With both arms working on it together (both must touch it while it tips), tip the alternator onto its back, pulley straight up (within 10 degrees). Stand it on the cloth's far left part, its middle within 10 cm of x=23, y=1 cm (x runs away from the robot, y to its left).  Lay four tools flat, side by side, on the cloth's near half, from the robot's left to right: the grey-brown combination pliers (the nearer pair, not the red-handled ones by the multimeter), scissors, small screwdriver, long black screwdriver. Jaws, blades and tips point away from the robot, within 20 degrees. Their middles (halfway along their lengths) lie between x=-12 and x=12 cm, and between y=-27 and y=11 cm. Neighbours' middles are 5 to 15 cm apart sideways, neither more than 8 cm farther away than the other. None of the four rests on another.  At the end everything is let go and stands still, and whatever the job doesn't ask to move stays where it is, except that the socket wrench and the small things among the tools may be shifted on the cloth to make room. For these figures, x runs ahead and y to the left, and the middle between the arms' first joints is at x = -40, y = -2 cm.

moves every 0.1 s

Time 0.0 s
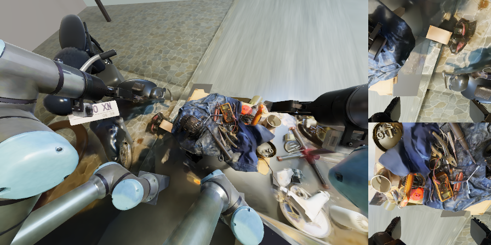C564 R578582297507587548402498518088 L429583324510588547402501519088

R497505504497501501462 L504503498500501500463
R494509508494502503462 L507507497499502500463
R489518516488503506464 L515513493499504501463
R486524520484504508482 L520517491498505501478
R478536530477505511500 L530526486497508502494
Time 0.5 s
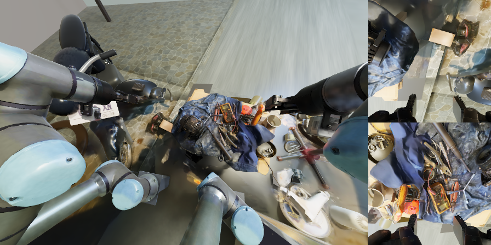C564 R574589302501594533403493523050 L435589321511589544403500524050

R474542535473507513500 L535532484496510502500
R470548541469508515500 L542538481496512502500
R470549541468508516500 L545540480496513502500
R469550542467508516500 L546541479496513502500
R469549542467508516500 L546540480496513502500
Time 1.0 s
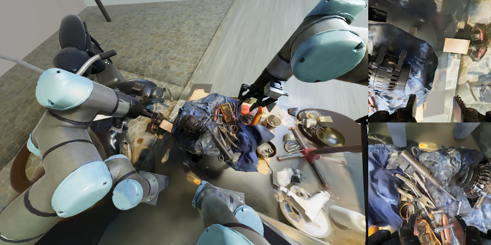C564 R562608318482598491408486538050 L452604314515592536409499540050

R469549543467508516500 L546540480496512502500
R469549543468508516500 L546541480496513503500
R469549543468508516500 L546543479496513503500
R468549542467508515500 L546542480496513503500
R469549542467508516500 L544544482496511502500
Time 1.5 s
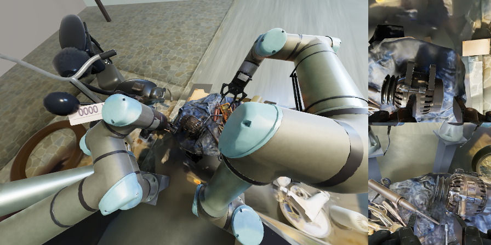C564 R548630337455574449418489556050 L473623305518594527419499558050

R469549542468508515500 L541545484496511503500
R468550534471508514500 L531548489497508502500
R466551527474507512500 L525549494497506502500
R470545506484504508500 L514545500498503501500
R474538492492502504500 L509540503
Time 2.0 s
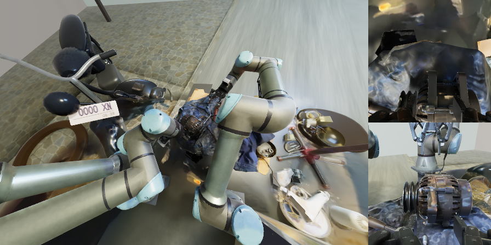C564 R534652351437536431426500567050 L487644300518596520426500567050

R483525484 L504527503
R488515489 L502519503
R495505496 L501508501
R497501498 L500504501
hold
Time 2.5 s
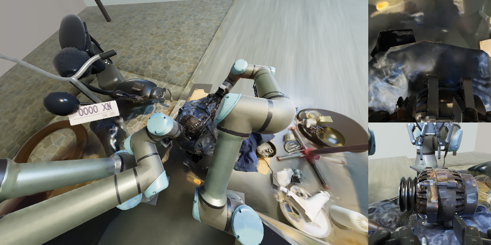C564 R529659346436534431426500568050 L488651301518596520426500568050

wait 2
R496500496 L500506501
R493502492 L501512501
R487505484 L501524502
R483507479 L502532503500501500500
R481508477 L502534505
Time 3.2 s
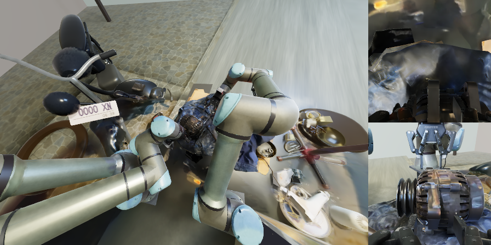C564 R524661340436534431426500568050 L488660302519596520427500568050

R482508480 L504530505
R485507484 L504524505
R486507486 L504522504
R490505489 L502517504
R491505491 L502514503
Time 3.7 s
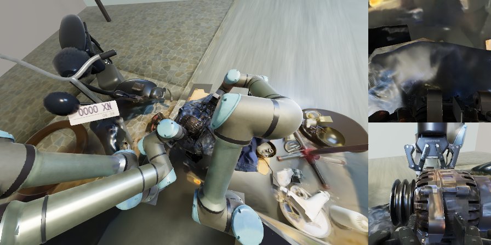C564 R518664333436534431426500568050 L490670304519596520427500568050

R496502495 L501507501
R498501498 L500504500
hold
hold
hold
R500500500500499500460 L500500500500500500460
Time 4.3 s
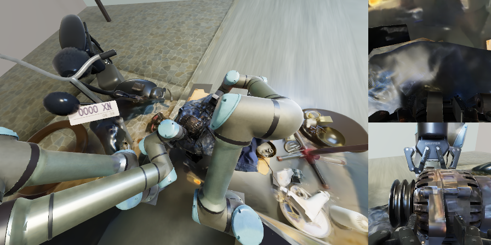C564 R517664333436534431426500568049 L490671305518596520427500568050

R500500500500499500460 L500500500500500500460
R500500500500499500460 L500500500500500500460
R500501500500500500469 L500500500500500500466
R500501500500500500480 L499500501501500500481
R500501500500500500480 L499500501501500500481
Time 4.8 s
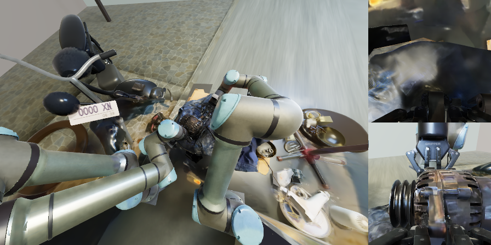C564 R517664333437534430426500567021 L490671304519596520427500568020

R500501500500500500480 L499500501501500500481
R500500500 L500500500
hold
L500499499
L499498499
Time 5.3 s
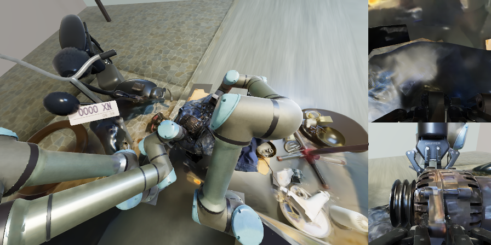C564 R517664333437534430426500567021 L490671304518596521427499568020

hold
hold
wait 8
R500500500500500500530 L500499499499500500531
R500500500500500500530 L500499499499500500531
R501500500500500500530 L500499499499500500531
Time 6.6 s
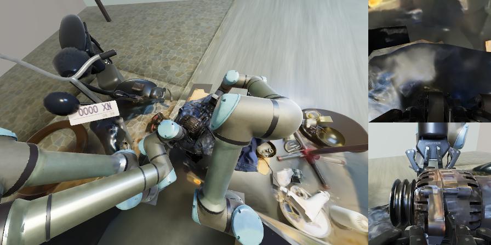C564 R517664333437534430426500567038 L490671304518596520427500568034

R501499500500500500519 L501498500500500499523
R500499500500500500506 L501499500500500499510
R500499500
hold
hold
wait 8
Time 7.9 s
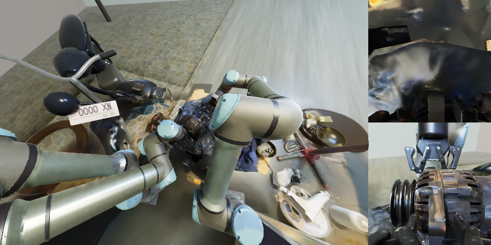C564 R517664332437534430426500567051 L490671304519596520427500568050

R500500500500500500460 L500500500500500501460
R500500500500500500460 L500500500500500500460
R500500500500500500460 L500499500500500500460
R500500500500500500469 L501499500500500500466
R500500500500500500480 L500500499500500500481
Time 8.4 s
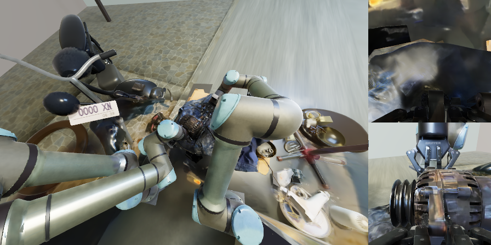C564 R517664333437534430426500567021 L490671304518596520427500568020

R500500500500500500480 L500500500500500500481
R500500500500500500480 L500500500500500500481
hold
hold
hold
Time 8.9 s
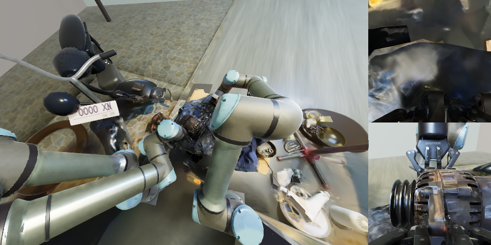C564 R517664332437534430426500567021 L490671304518596520427500568020

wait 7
L500499500
hold
R500499500 L500498500
L500498500
L500498500
R500498500 L501497500
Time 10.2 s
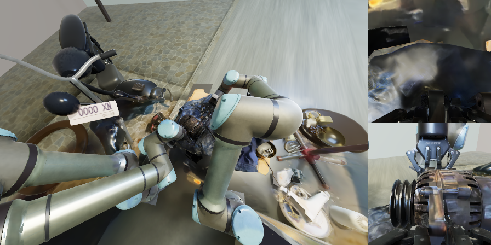C564 R517664332437534430426500567021 L490671304518596520427500568020

R500498500 L501497500
R501498501 L501497500
R501498501 L501497500
R501497501 L501497500
R500498500 L501496500
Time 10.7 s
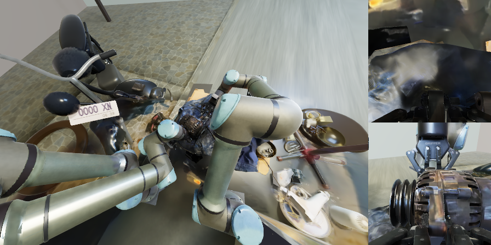C564 R517664332437534430426500567021 L490670304518596520427500568020

R500497501 L501496501
R500497501 L501496501
R501497501 L501496501
R500497500 L501496501
R500497500 L501496501
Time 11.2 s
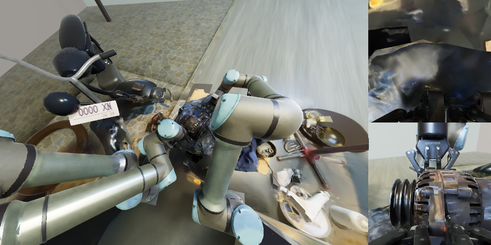C564 R517663332437534430426500567021 L490670304518596519427500568020

R501498500 L501497501
R500498500 L501497501
L501498501
L500498501
L501498501
L501497501
L501498500
L501498500
hold
L500498501
L500498501
hold
R501497503497502497490 L500496504498502497490
R502495505495503495490 L500494508496503495490
R502490510491506491490 L499489514492506491490
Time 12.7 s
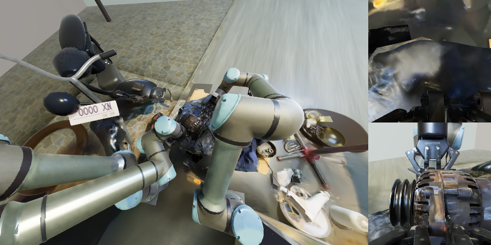C564 R517661334437534431428506569021 L490668305523596516429505570020

R503489512489507490490 L498488516489507489490
R503486514486509487490 L497485521486509487490
R503486515484510487490 L497485522484510487490
R503487517482511486490 L497485524482511487490
R503487517481511486490 L497486524481511486490
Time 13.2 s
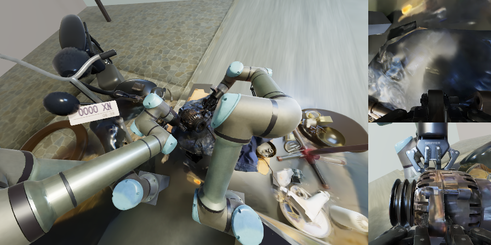C564 R518655339434532432440532574021 L489661314540591493442532575020

R504489518480511486490 L497487525480511486490
R504490518480511486490 L497488526479511486490
R504492518478512488490 L497489527479511487490
R504493518478512488490 L498490527478511488490
R504496517477512489490 L498492526478511489490
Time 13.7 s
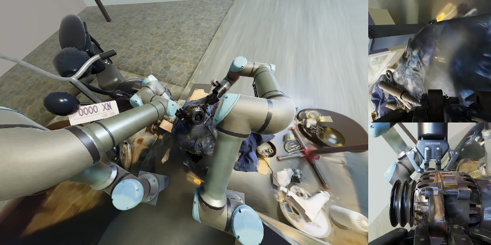C564 R520650348427524436466568565021 L487655327553571454467568566020

R505498517478511489490 L498493527477511489490
R504500516478511491490 L499496526478511490490
R505501516479511492490 L499497526478511491490
R504504514479511493490 L499499524479510493490
R503505514479510494490 L499500523479509494490
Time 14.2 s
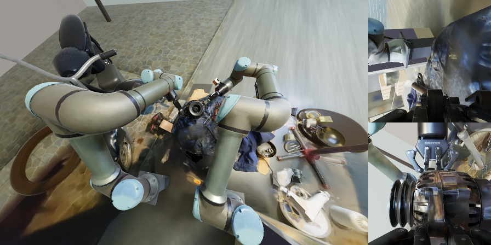C564 R522649355419514443486590542021 L486652338551543425488589543020

R503507513480509495490 L499502522480509495490
R503507512481509496490 L499503522481509495490
R503508510482508496490 L499505520482508496490
R502509510483508497490 L500506518483507497490
R502510508485506498490 L500507516485506498490
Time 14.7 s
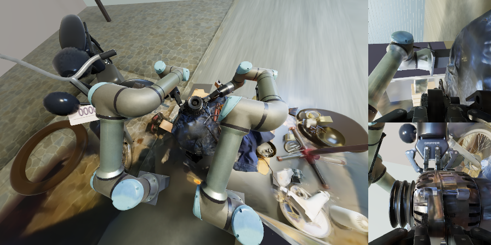C564 R524652361413505451496598517021 L486653348542517411498598518020

R502510507487506499490 L500508514486506498490
R501510506489505499490 L500508511488505499490
R501510505490505499490 L500509510490504499490
R500510504492503499490 L500508507492503500490
R501509502493502500490 L500507505494503500490
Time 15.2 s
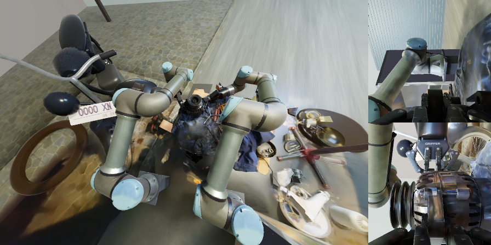C564 R524656363410500457499600502021 L486656353536503407501600503020

R500508501496501500490 L500506502496502501490
R500507500 L500506501
R499506500 L500505500
R500505500 L500505500
R500504499 L500503499
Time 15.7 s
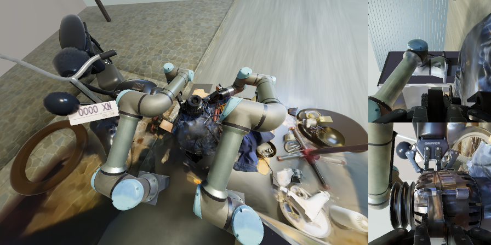C564 R524658363409499458499600500021 L486658354535501406500600502020

R500503499 L500503499
hold
hold
hold
R500501500499500500530 L500501499498500500531
R500501500499500500530 L500501499498500500531
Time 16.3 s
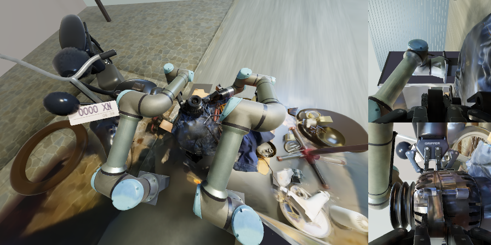C564 R524658363409499458499600500026 L486658353535500406500600500024

R499501500500500500530 L500501500499500500531
R499501500500500500519 L500502500500500500522
R499502500500500500506 L500502500500500500510
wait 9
R505500502501500499500 L495500502
R511499505 L491500505
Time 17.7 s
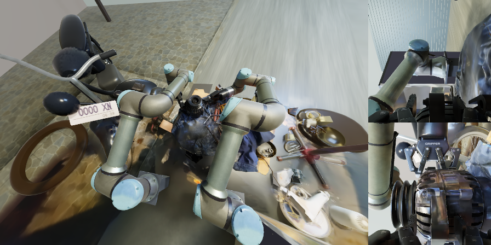C564 R525658364409499458499600500051 L485659354535500406500600500050

R524498510503500495500 L478500511
R534497514503500493500 L470499515
R534478508509500481500 L461487512508500503500
R528458500513500472500 L459475506516500506500
R519443482521493465500 L458457496527498511500
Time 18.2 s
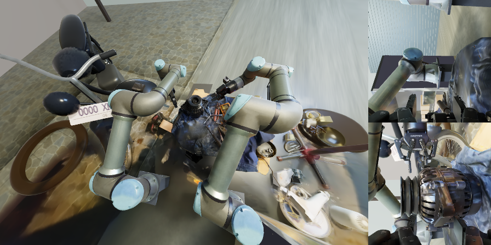C564 R537650366413528459525596512051 L470654358534513407495599512050

R517442474525485465500 L459447491532496514500
R513459460528471472500 L460448483535490519500
R512472456528462479500 L460454482536486522500
R511490452526453486500 L462463479534480525500
R510495453524451488500 L464466480533478525500
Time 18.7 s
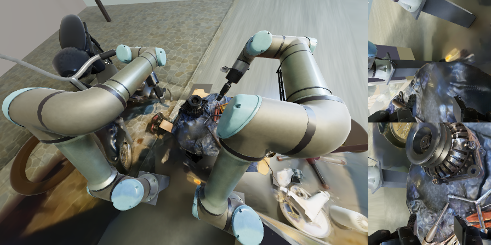C564 R543636348457574448534566567051 L453635350535568435459573554050

R509501453523450491500 L465470479532475525500
R509502454522449492500 L465471479532475524500
R508505454520448496500 L465473479531475524500
R507507455518448498500 L467472480530477523500
R506511455515447503500 L471475483526480520500
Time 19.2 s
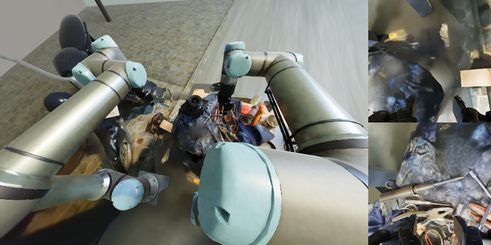C564 R546638330499591458478541589051 L438625342520596483421526555050

R506514455513446506500 L476479485522483517500
R505518456510446509500 L484486490515488511500
R504520457507446511500 L489489493510492507500
R504523458505446512500 L495494497504497503500
R504523459503445512500 L498496498
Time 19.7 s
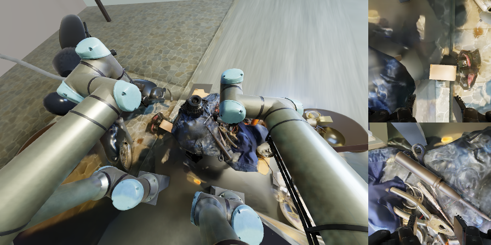C564 R548647310513597479413521544051 L431619338503600507410500543050

R503525459503446512500 L500498499
R502524459502446512500 L500498500
R502521464502453511500 L500498500
R502518469502459509500 L500498500
R502512479502473506500
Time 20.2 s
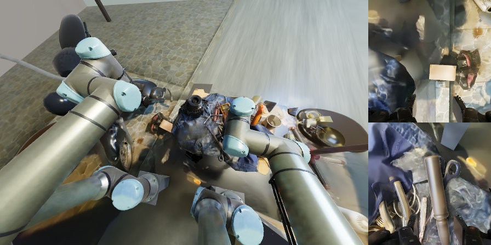C564 R549658293506599491405503469051 L431619338503600507410499543050

R502509485501481504500
R501503494500492502500
R501501497500497501500
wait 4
R500505498
R499510496
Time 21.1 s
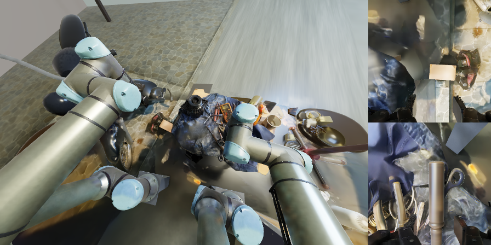C564 R550661289504600493411500454051 L431619338503600507410499543050

R499522493
R499531491
R499536491
R500534493
R501528496
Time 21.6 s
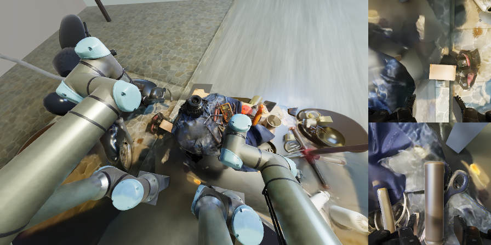C564 R549672286504600493411500454051 L431619338503600507410499543050

R501523498
R500518499
R500516498
R500512498
R501509499
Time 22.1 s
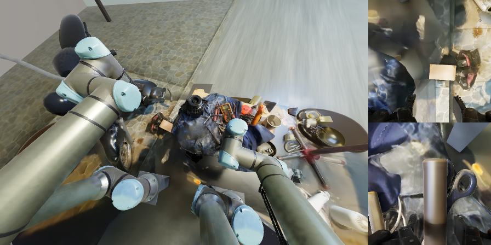C564 R549681285504600493411500454051 L431619338503600507410499543050

R501504500
R501502500
hold
hold
R500501500500499500460
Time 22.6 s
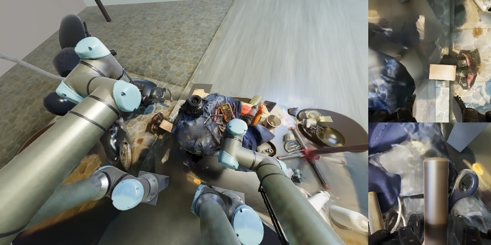C564 R550682285504600493411500454050 L431619338503600507410499543050

R500501500500499500460
R500501500500499500460
R499501499500500500469
R499500499500500500471
R500500499500500500471
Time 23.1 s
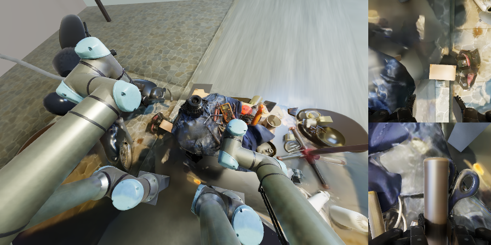C564 R550682285504600493411500454029 L431619338503600507410499543050

R500500499500500500471
hold
R500495500501500501490
R500489500502500502490
R499474501506500503490
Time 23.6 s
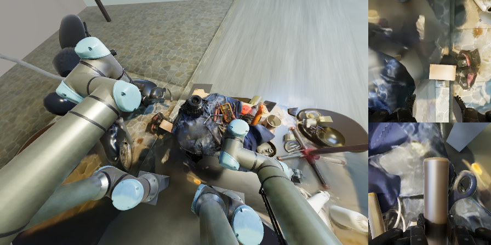C564 R549680285502600494411499454029 L431619338503600507410499543050

R498463503510501504490
R488464508510511503490
R478474511507521503490
R470488514503528501490
R470493515502529500490
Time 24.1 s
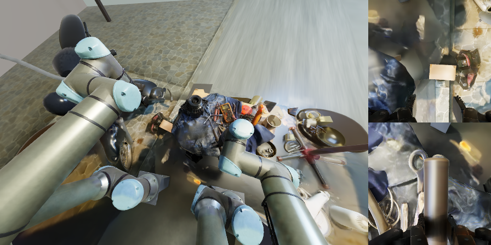C564 R541669288498600504403499478029 L431619338503600507410499543050

R469498515501529499490
R470498515501529500490
R472507513499526500490
R475515513498524500490
R485523508496514500490
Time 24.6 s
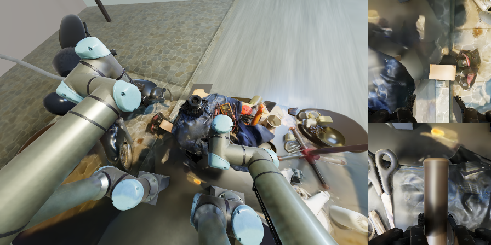C564 R529673293501600502402500519029 L431619338503600507410499543050

R493524505497506501490
R500522502
R500518502
R500512501
R500509501
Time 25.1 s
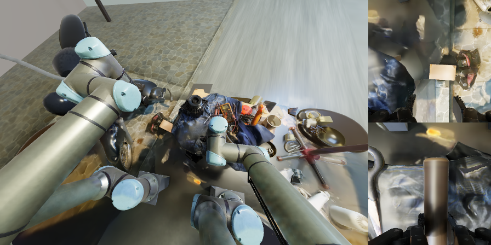C564 R528681294500600500402500521029 L431619338503600507410499543050

R500504501
hold
hold
hold
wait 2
R500499501500500500531
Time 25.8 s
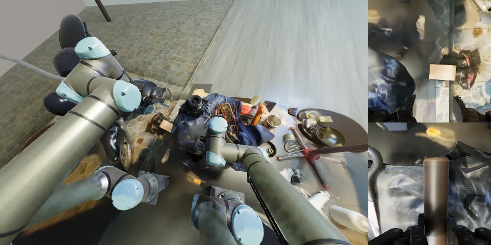C564 R528682294500600500402500521029 L431619338503600507410499543050

R500499501500500500531
R500494501500500500531
R500490499500500500522
R500476500500500500508
R500467499
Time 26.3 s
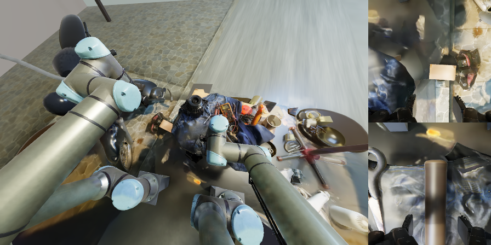C564 R528676294500600500402500521060 L431619338503600507410499543050

R512462490500497500500
R523465479500493500500
R538480467500488500500
R543494460500486500500
R541504462499487500500
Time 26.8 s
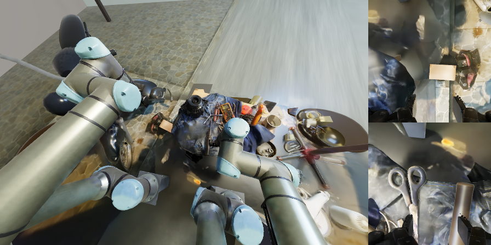C564 R541666283500600501400500507060 L431619338503600507410499543050

R534503468499490500500
R522502479499493500500
R516502484500495500500
R506502493
R502502496
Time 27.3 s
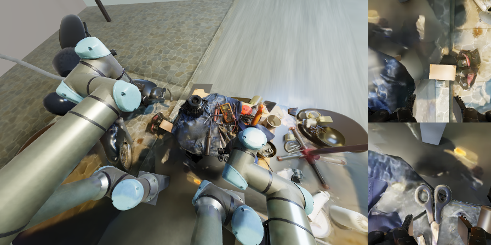C564 R550666275500600501400500497060 L431619338503600507410499543050

hold
hold
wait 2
R500505496499500500523
R500509494500500500523
R501518489500499500521
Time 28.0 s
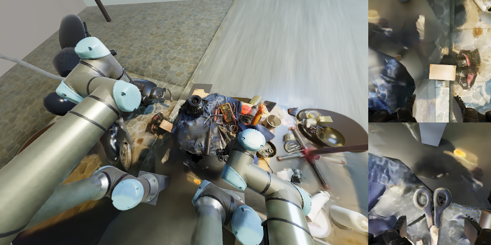C564 R550669273500600500400500497079 L431619338503600507410499543050

R502525485500499500508
R502530488
R501530493
R500526498
R500522498
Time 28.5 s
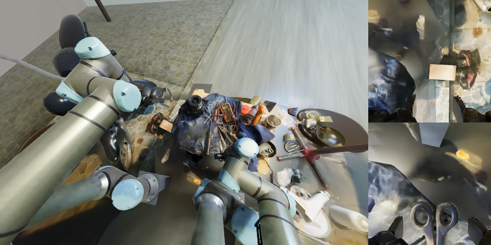C564 R550681270500600500400500497083 L431619338503600507410499543050

R501517500
R501514500
R501510500
R500508499
R500504500
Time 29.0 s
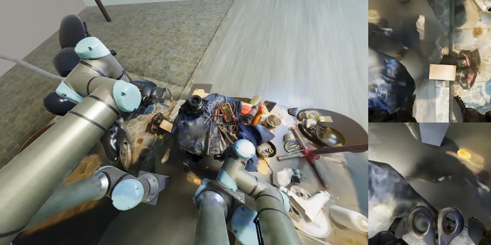C564 R550686270500600500400500497083 L431619338503600507410499543050

R500502500
hold
hold
R501500500500500500460
R501501500500500500460
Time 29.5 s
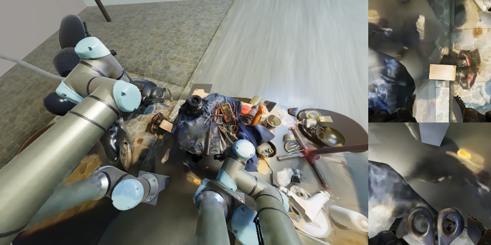C564 R550686270500600500400500497077 L431619338503600507410499543050

R501501500500499500460
R500501500500500500460
R500500499500500500460
R500500499500500500460
hold
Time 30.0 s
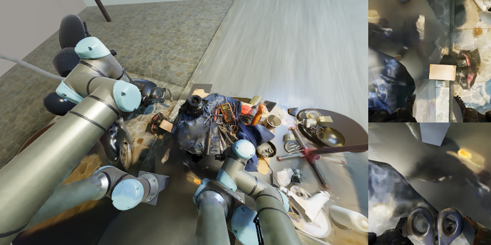C564 R550687270500600500400500496072 L431619338503600507410499543050

hold
hold
R500495500
R500490500
R500475501
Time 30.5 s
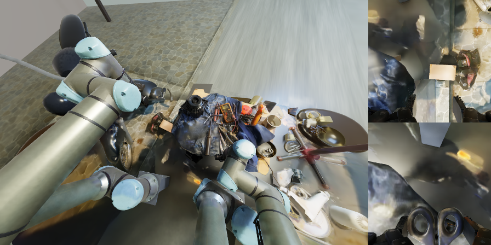C564 R550685269500600499400500496072 L431619338503600507410499543050

R501465502
R497456504
R493456506
R473469516501502500490
R458483525501504500490
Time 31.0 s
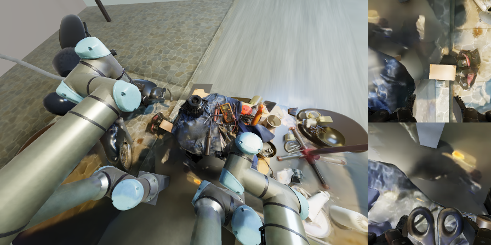C564 R545669272500600500400500498072 L431619338503600507410499543050

R444496531500504500490
R444498532500504499490
R443500532500503499490
R443499533501504500490
R443499533501504500490
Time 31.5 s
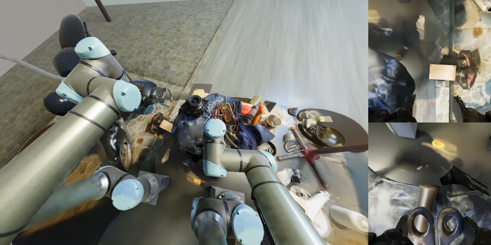C564 R522668285500600500400500503072 L431619338503600507410499543050

R443499532500504500490
R445503531500504500490
R447505530500503500490
R464519520
R480530511
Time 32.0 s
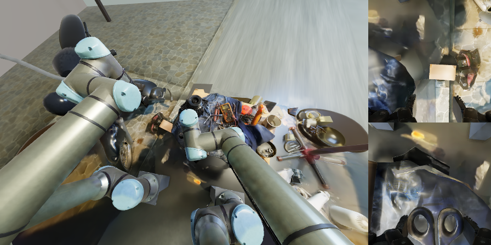C564 R498670298500600500400500509072 L431619338503600507410499543050

R496534503
R498530501
R499522500
R499518500
R499512500
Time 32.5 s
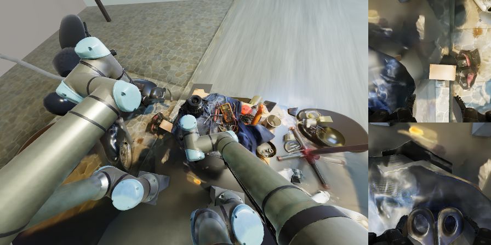C564 R497684299500600500400500509072 L431619338503600507410499543050

R500509500
R500504500
hold
hold
hold
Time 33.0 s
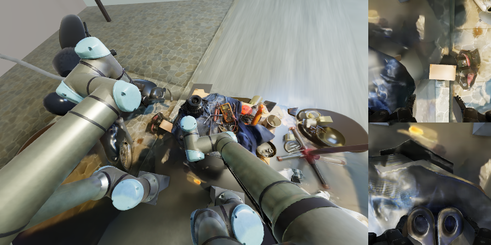C564 R497685298500600500400500509072 L431619338503600507410499543050

R500500501500501500514
R500499501500501500510
R500494501500501500510
R500489501
R500475501
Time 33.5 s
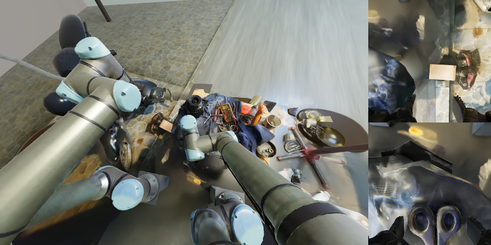C564 R497683298500600499400500510081 L431619338503600507410499543050

R500465501
R507454502500497500500
R515451502500495499500
R539464504499487497500
R557478506498482496500
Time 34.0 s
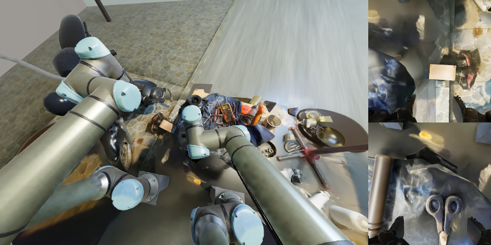C564 R505666299503600499400503499081 L431619338503600507410499543050

R571492507497478495500
R571494506496478495500
R571496505496477494500
R571496506496477494500
R570496506497478494500
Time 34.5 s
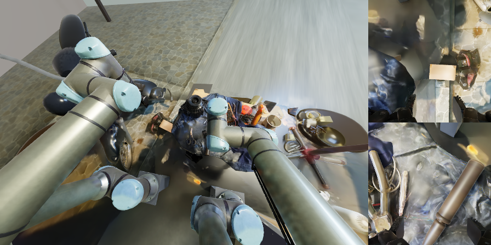C564 R534663302511599496406509467081 L431619338503600507410499543050

R569496506497479495500
R558496505498482496500
R550497504498484496500
R532498503499490497500
R522499501498493498500
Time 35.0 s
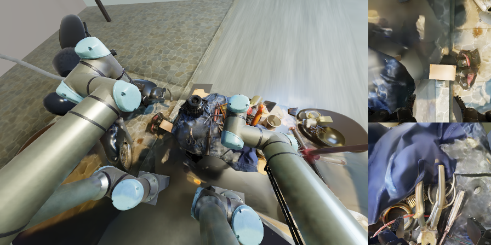C564 R560662304520598496420514442081 L431619338503600507410499543050

R509500500
R505500500
hold
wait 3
R502503498501500500495
R503507496501500500495
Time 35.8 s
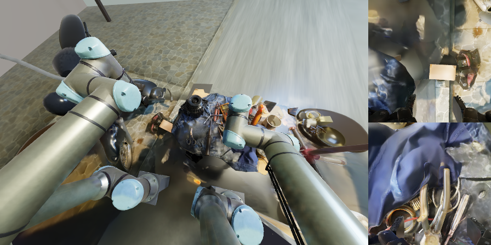C564 R562662304520598496421514440079 L431619338503600507410499543050

R507517490500500500495
R509523488
R509528489
R507528494
R505524497
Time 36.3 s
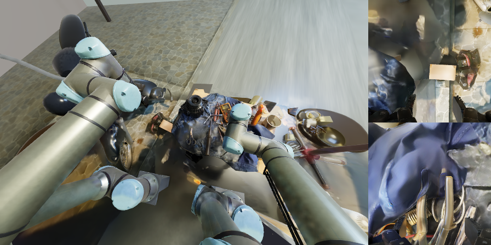C564 R566671301520598496421514440076 L431619338503600507410499543050

R504521498
R502516498
R502515498
R501511498
R501509499
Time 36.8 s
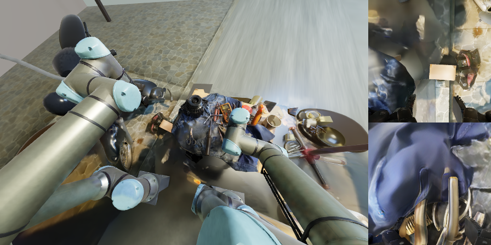C564 R567679300520598496421514440076 L431619338503600507410499543050

R500504499
R500502499
hold
hold
R499501499500500500460
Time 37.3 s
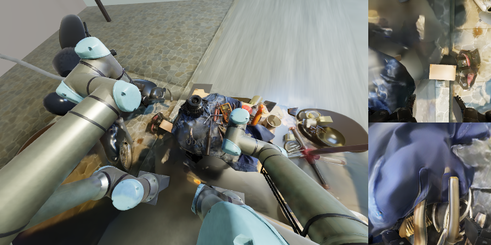C564 R567680300520598496421514440075 L431619338503600507410499543050

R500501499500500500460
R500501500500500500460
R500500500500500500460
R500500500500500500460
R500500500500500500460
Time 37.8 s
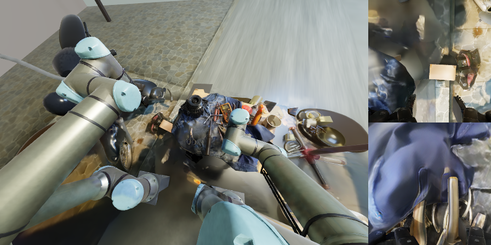C564 R567680300520598496421514440058 L431619338503600507410499543050

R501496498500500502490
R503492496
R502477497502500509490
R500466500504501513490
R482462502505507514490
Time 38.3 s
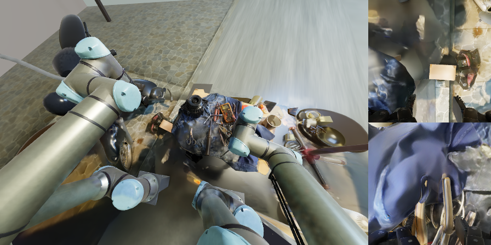C564 R567672299508600498419506442050 L431619338503600507410499543050

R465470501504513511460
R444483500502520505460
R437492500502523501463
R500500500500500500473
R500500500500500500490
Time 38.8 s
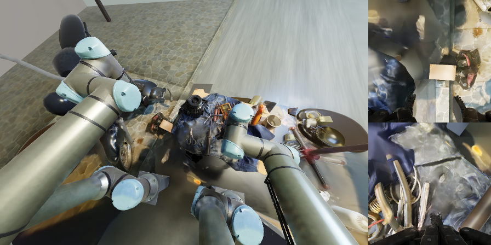C564 R548666299502600500408502462000 L431619338503600507410499543050

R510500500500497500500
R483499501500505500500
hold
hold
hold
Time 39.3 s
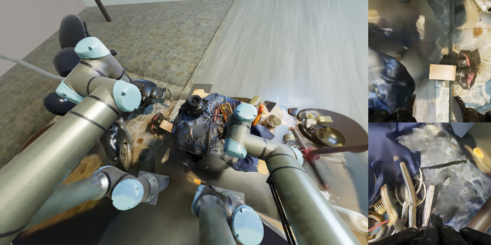C564 R551666299501600500409501459000 L431619338503600507410499543050

hold
R506499501500497497540
R511499501500494494540
R521498501499488490540
R526498501498484487540
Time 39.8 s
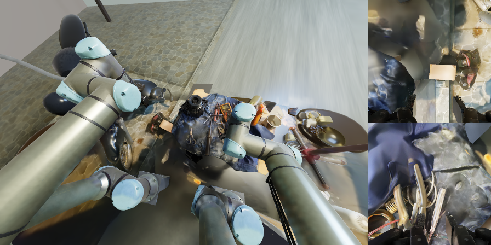C564 R556665299510600500413508451036 L431619338503600507410499543050

R529503500497482487540
R527509501497484487534
R519519499498490493520
R513525499499496496507
R506526498
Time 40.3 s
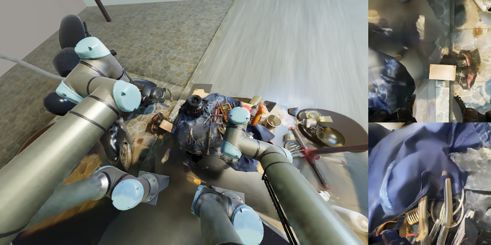C564 R566672300523597500425518436076 L431619338503600507410499543050

R505523499
R504518499
R504515499
R502511499
R501509499
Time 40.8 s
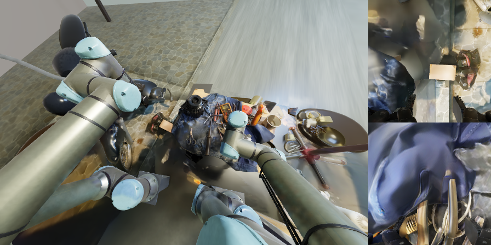C564 R567679300524597500425518436076 L431619338503600507410499543050

R500505499
R500503499
hold
hold
R500501499501499499460
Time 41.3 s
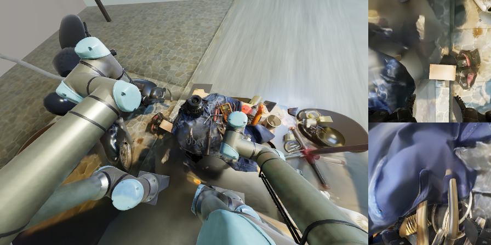C564 R567679300524597500425518436075 L431619338503600507410499543050

R501502499503498497460
R501501499503498497460
R500501500501499498460
R499500499499500500460
R499500500500500500460
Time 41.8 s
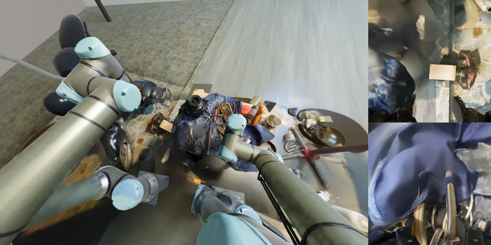C564 R568680299526596503427522436055 L431619338503600507410499543050

R500500501500500500460
hold
hold
hold
R499499502500499500514
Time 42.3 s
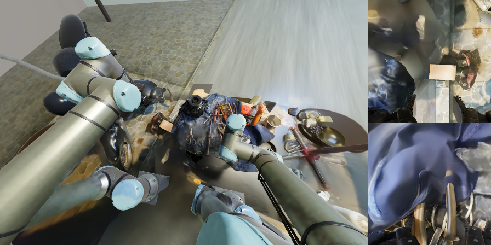C564 R568679299526597503427522435055 L431619338503600507410499543050

R498499503501499501512
R497500503501498502512
R498502503501499503505
R499504501501499502500
R500505500501499502500
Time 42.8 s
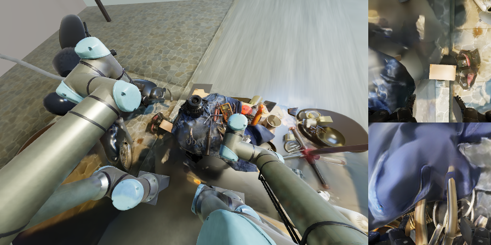C564 R567680301523597505427521435067 L431619338503600507410499543050

R501505499
R501504499
R500503499
R499502499
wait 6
R500499501503500497500
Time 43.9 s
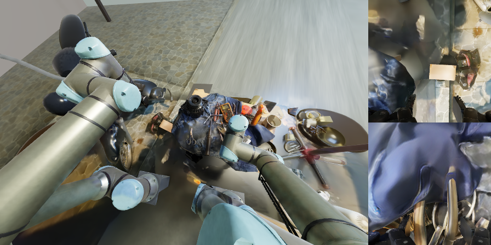C564 R567681301523597506428521434067 L431619338503600507410499543050

R501498502506499494500
R501500501507499492500
R501502500506499493500
R500502499503500496500
hold
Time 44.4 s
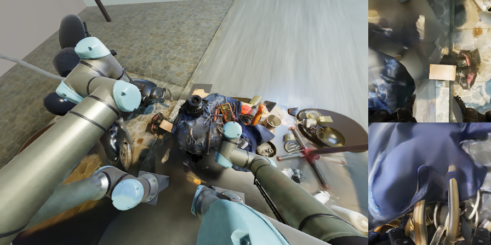C564 R567681301531594514431533436067 L431619338503600507410499543050

hold
hold
hold
R500500500500500500460
R500500500500500500460
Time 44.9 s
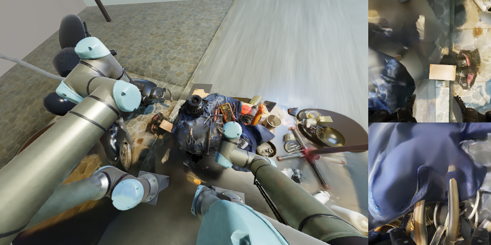C564 R567681301531594514431533436061 L431619338503600507410499543050

R500500500500500500460
R500500500500500500460
R500500500500500500460
R500500500500500500460
R500495501
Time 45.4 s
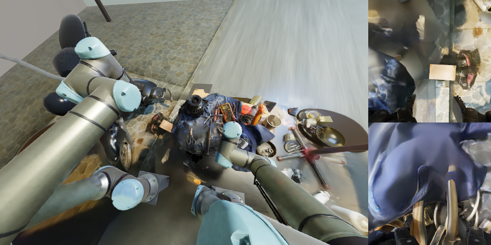C564 R567681301531594514431533436058 L431619338503600507410499543050

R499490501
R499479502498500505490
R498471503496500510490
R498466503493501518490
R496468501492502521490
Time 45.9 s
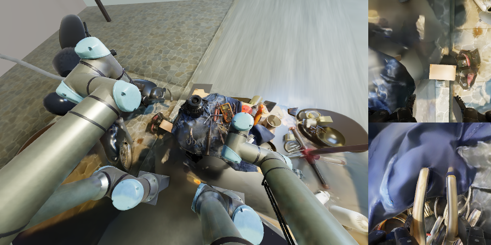C564 R566671301517598507427517434055 L431619338503600507410499543050

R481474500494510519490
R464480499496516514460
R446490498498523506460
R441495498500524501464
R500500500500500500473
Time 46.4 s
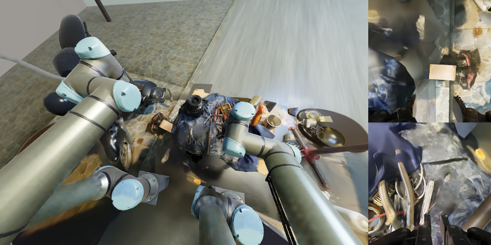C564 R548665300502600500410502456008 L431619338503600507410499543050

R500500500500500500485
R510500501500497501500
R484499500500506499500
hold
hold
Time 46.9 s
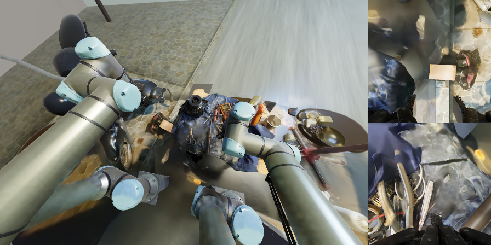C564 R549666300502600500411501454000 L431619338503600507410499543050

hold
hold
R504498505501497497540
R507496508501493494540
R514493515501485487540
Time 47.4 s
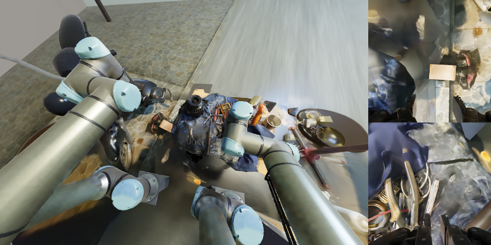C564 R551664302507600501414506450023 L431619338503600507410499543050

R519490520501480483540
R518491519501482484540
R513494513501487489528
R506498506500494495514
R502500503500497498500
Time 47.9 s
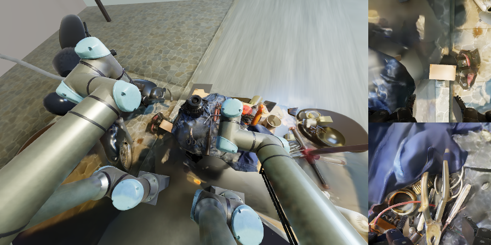C564 R557661308524597506429522433070 L431619338503600507410499543050

hold
hold
hold
hold
R504503498500500499460
R508506497501500499460
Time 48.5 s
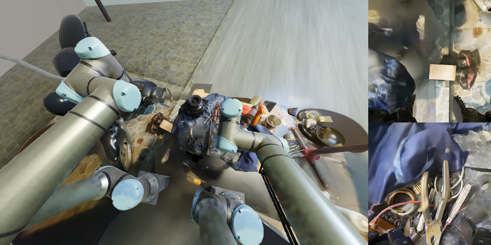C564 R557662308525597506429522433059 L431619338503600507410499543050

R518513495503499498460
R525517494504498498474
R524522495503498498491
R519523498502499498500
R512523501
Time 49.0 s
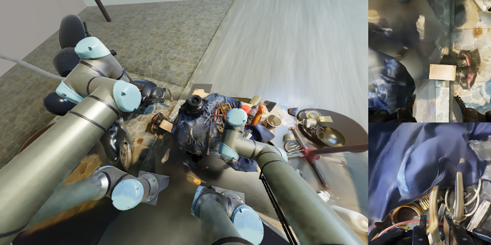C564 R566670306527596511431527433025 L431619338503600507410499543050

R509521501
R505515501
R503512500
R503508501
R503507501
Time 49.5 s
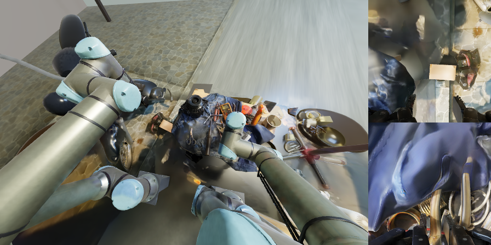C564 R568676307528595511431528433025 L431619338503600507410499543050

R502503500
hold
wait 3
R500503501
R500506501
R501507501
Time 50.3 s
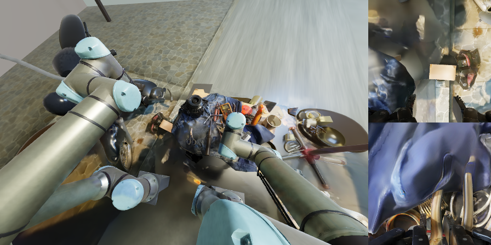C564 R569678307528595511431528433025 L431619338503600507410499543050

R501506500
R501505500
R501506500
R501504500
R501502500
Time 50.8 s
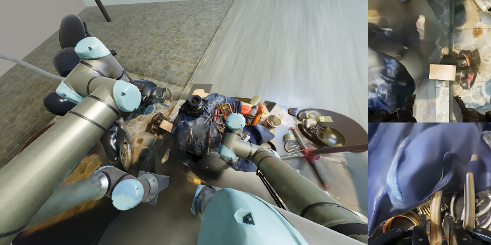C564 R569680307528595511431528433025 L431619338503600507410499543050

hold
hold
R500500501500500500475
R500501501500500500475
R500501501500500500477
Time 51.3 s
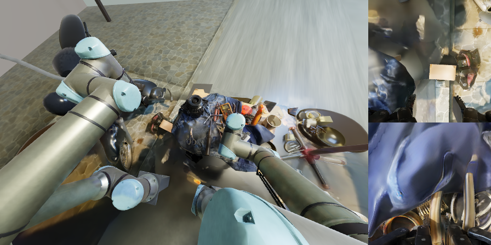C564 R569680307528595511431528433017 L431619338503600507410499543050

R500500500500500500483
R500500500500500500483
R500500500500500500483
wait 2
R500496500
R500493500
R500488500
R500486501
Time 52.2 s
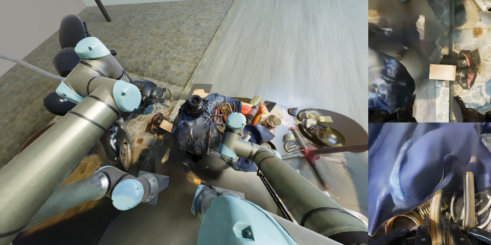C564 R569678307528596511431527433017 L431619338503600507410499543050

R500485501
R500487501
R500492501
R500496501
hold
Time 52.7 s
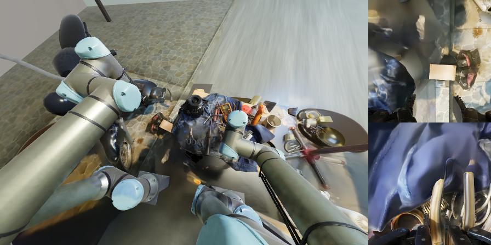C564 R569674307528596511431527433017 L431619338503600507410499543050

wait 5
R500495500499500504490
R499491501497500508490
R497482501495501515490
R494478501493502519490
R482478498494508518490
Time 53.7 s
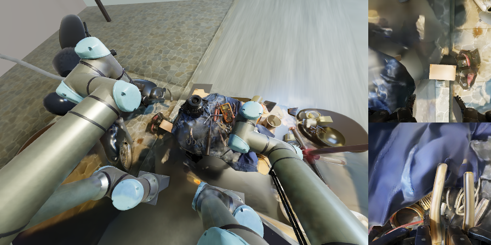C564 R567668308510599504426510433017 L431619338503600507410499543050

R471484497496513514490
R457493494498520507490
R453497494500522502490
R448501492500524498490
R449502491501523498490
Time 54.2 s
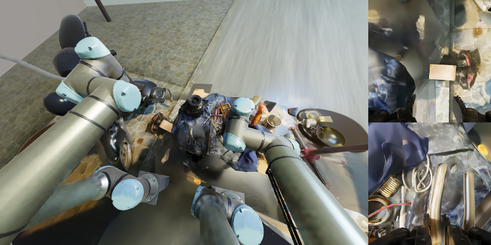C564 R548665305503600501409503459017 L431619338503600507410499543050

R447502491501523498490
R447502491501523498490
R444502493500523498490
R442503494500521499490
R440503499500517499490
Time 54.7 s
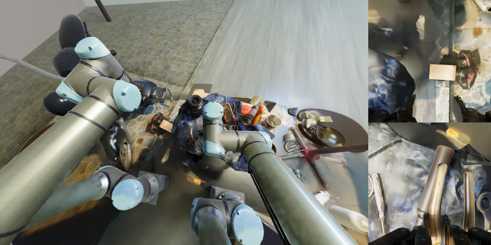C564 R525665302506600501401506490017 L431619338503600507410499543050

R441504501500514499490
R441504505500511499490
R441505506500509500490
R441506509500507500490
R442506509499506500490
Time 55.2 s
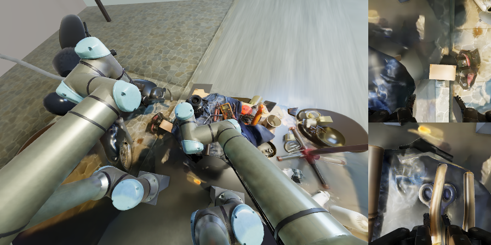C564 R499667304506600500401506508017 L431619338503600507410499543050

R454515513499505499490
R467524515499503499490
R486533516
R494533514
R500527508
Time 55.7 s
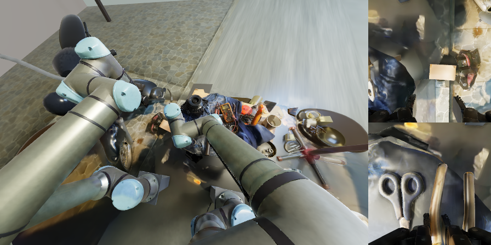C564 R485676311507600500401507512017 L431619338503600507410499543050

R501522502
R501514499
R501512498
R501507499
R501504499
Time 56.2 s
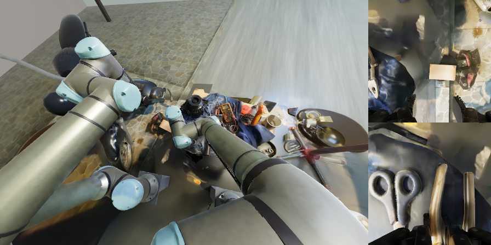C564 R485683312507600500401507512017 L431619338503600507410499543050

R501502499
R501502499
R501502499
R501502499
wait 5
R500499500500500500514
R500499500500500500509
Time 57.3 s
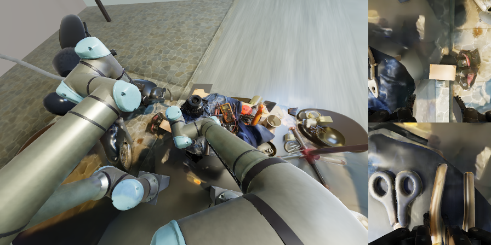C564 R485683311507600499401507512021 L431619338503600507410499543050

R500494500500500500509
R500489500
R500475501
R500465501
R511457501501498501500
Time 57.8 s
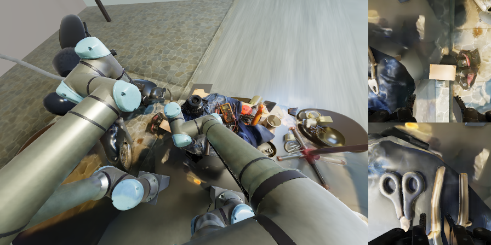C564 R485676311508600499401508512026 L431619338503600507410499543050

R523456500501497501500
R545471499501493502500
R558487497500490502500
R569500496500488502500
R569499496500488502500
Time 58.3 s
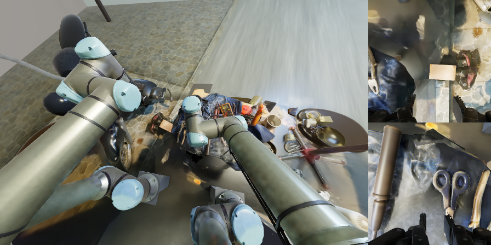C564 R505666311505600500400505501026 L431619338503600507410499543050

R569500496500489502500
R569500496500489502500
R567500496500489502500
R566500496500489502500
R555500497500490502500
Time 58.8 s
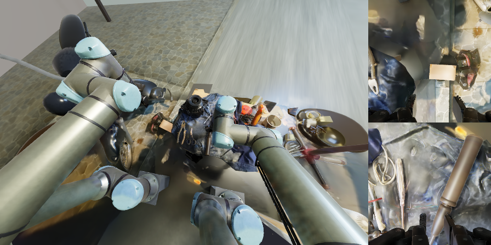C564 R536666309502600501401502483026 L431619338503600507410499543050

R547500498500492502500
R530499499500495501500
R521500499500497501500
R508500499
R504500499
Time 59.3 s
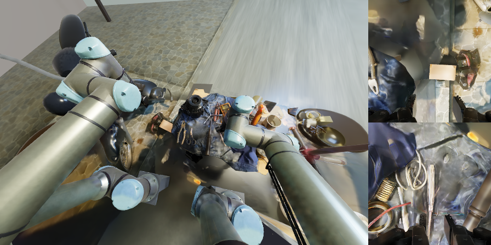C564 R550666308500600501403500475026 L431619338503600507410499543050

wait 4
R501504498
R502507496
R505517492
R507525489500499500500
R505530491
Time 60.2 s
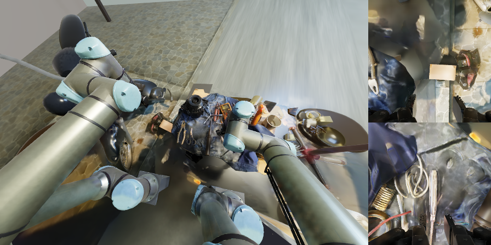C564 R552672305500600501403500475026 L431619338503600507410499543050

R502528496
R500524499
R500521499
R500517500
R500514500
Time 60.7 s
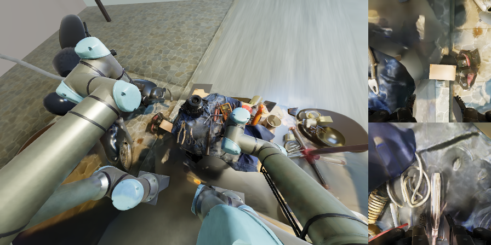C564 R552682305500600501403500474026 L431619338503600507410499543050

R500510500
R500508500
R500505500
R500503500
hold
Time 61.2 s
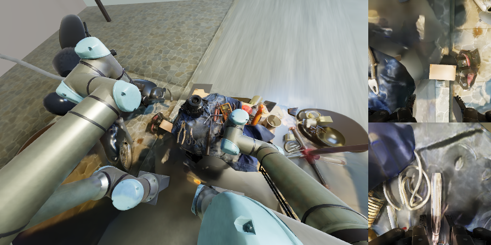C564 R552684305500600501403500474026 L431619338503600507410499543050

hold
hold
R500501500500500500475
R500501500500500500475
R500500500500500500476
R500500500500500500489
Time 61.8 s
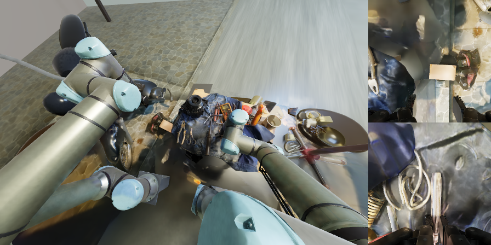C564 R552685305500600501403500474012 L431619338503600507410499543050

R500500500500500500489
R500500500500500500489
hold
R500494500
R500488500
R500472501
R501462501
R488457502500504500490
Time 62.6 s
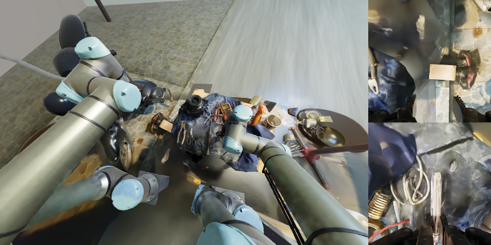C564 R552675304500600500403500475012 L431619338503600507410499543050

R474462502500509500490
R451477504500516500490
R440489505500521499490
R430499505500524499490
R431499505500524500490
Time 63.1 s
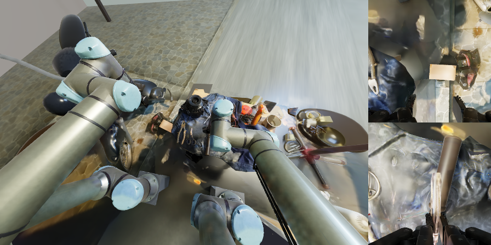C564 R529667306500600500400500503012 L431619338503600507410499543050

R445512503500518500490
R460524503500513500490
R481533501500506500490
R492533500
R499527500
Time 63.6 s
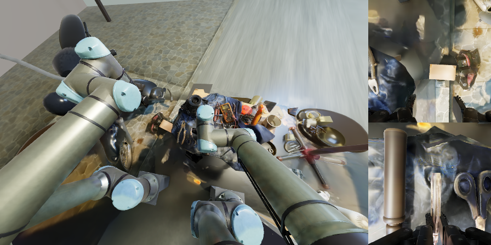C564 R515678307500600500402500518012 L431619338503600507410499543050

R500522500
R500514500
R500511499
R500505500
R500503499
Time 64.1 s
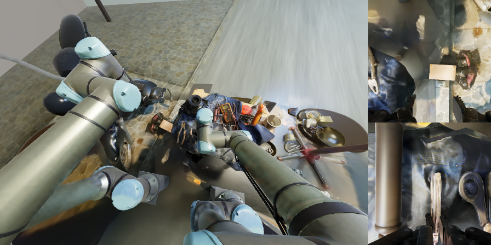C564 R515683307500600500402500518012 L431619338503600507410499543050

hold
hold
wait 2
R500500500500500500521
R500499500500500500521
R500495500500500500521
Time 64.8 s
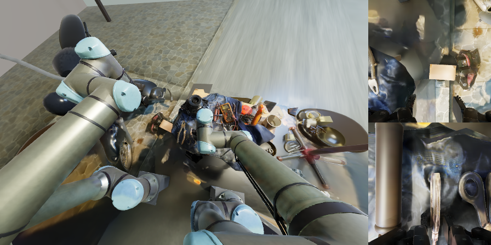C564 R515683307500600500402500518028 L431619338503600507410499543050

R500490500500500500509
R500476501
R500466502
R499453504
R498448505
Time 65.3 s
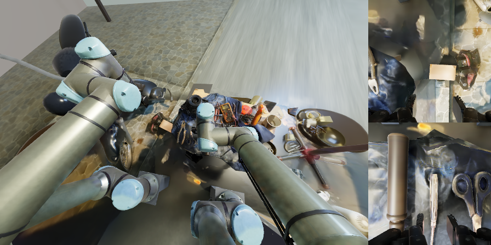C564 R515671307500600500402500518033 L431619338503600507410499543050

R496440511
R494437515
R493436520
R492437520
R493447518
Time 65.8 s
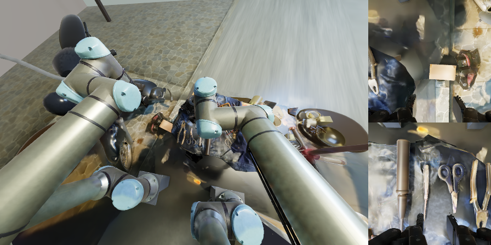C564 R513646313500600500402500518033 L431619338503600507410499543050

R493455515
R496471510
R497480507
R499492503
R499496502
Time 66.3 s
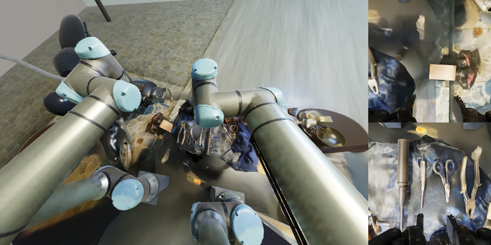C564 R511633318500600500402500518033 L431619338503600507410499543050

hold
hold
hold
hold
hold
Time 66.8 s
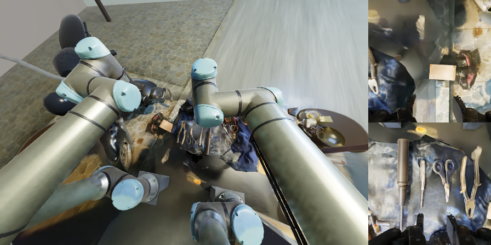C564 R511632318500600500402500518033 L431619338503600507410499543050

hold
hold
hold
hold
hold
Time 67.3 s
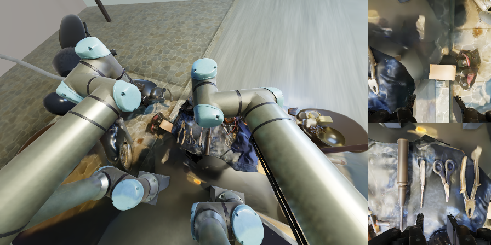C564 R511632318500600500402500518033 L431619338503600507410499543050

hold
hold
hold
hold
hold
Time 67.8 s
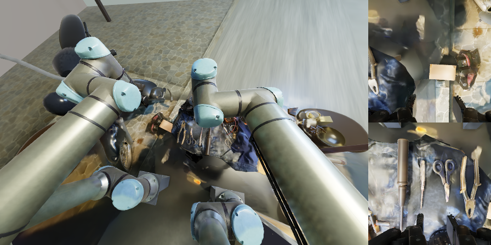C564 R511632318500600500402500518033 L431619338503600507410499543050

done
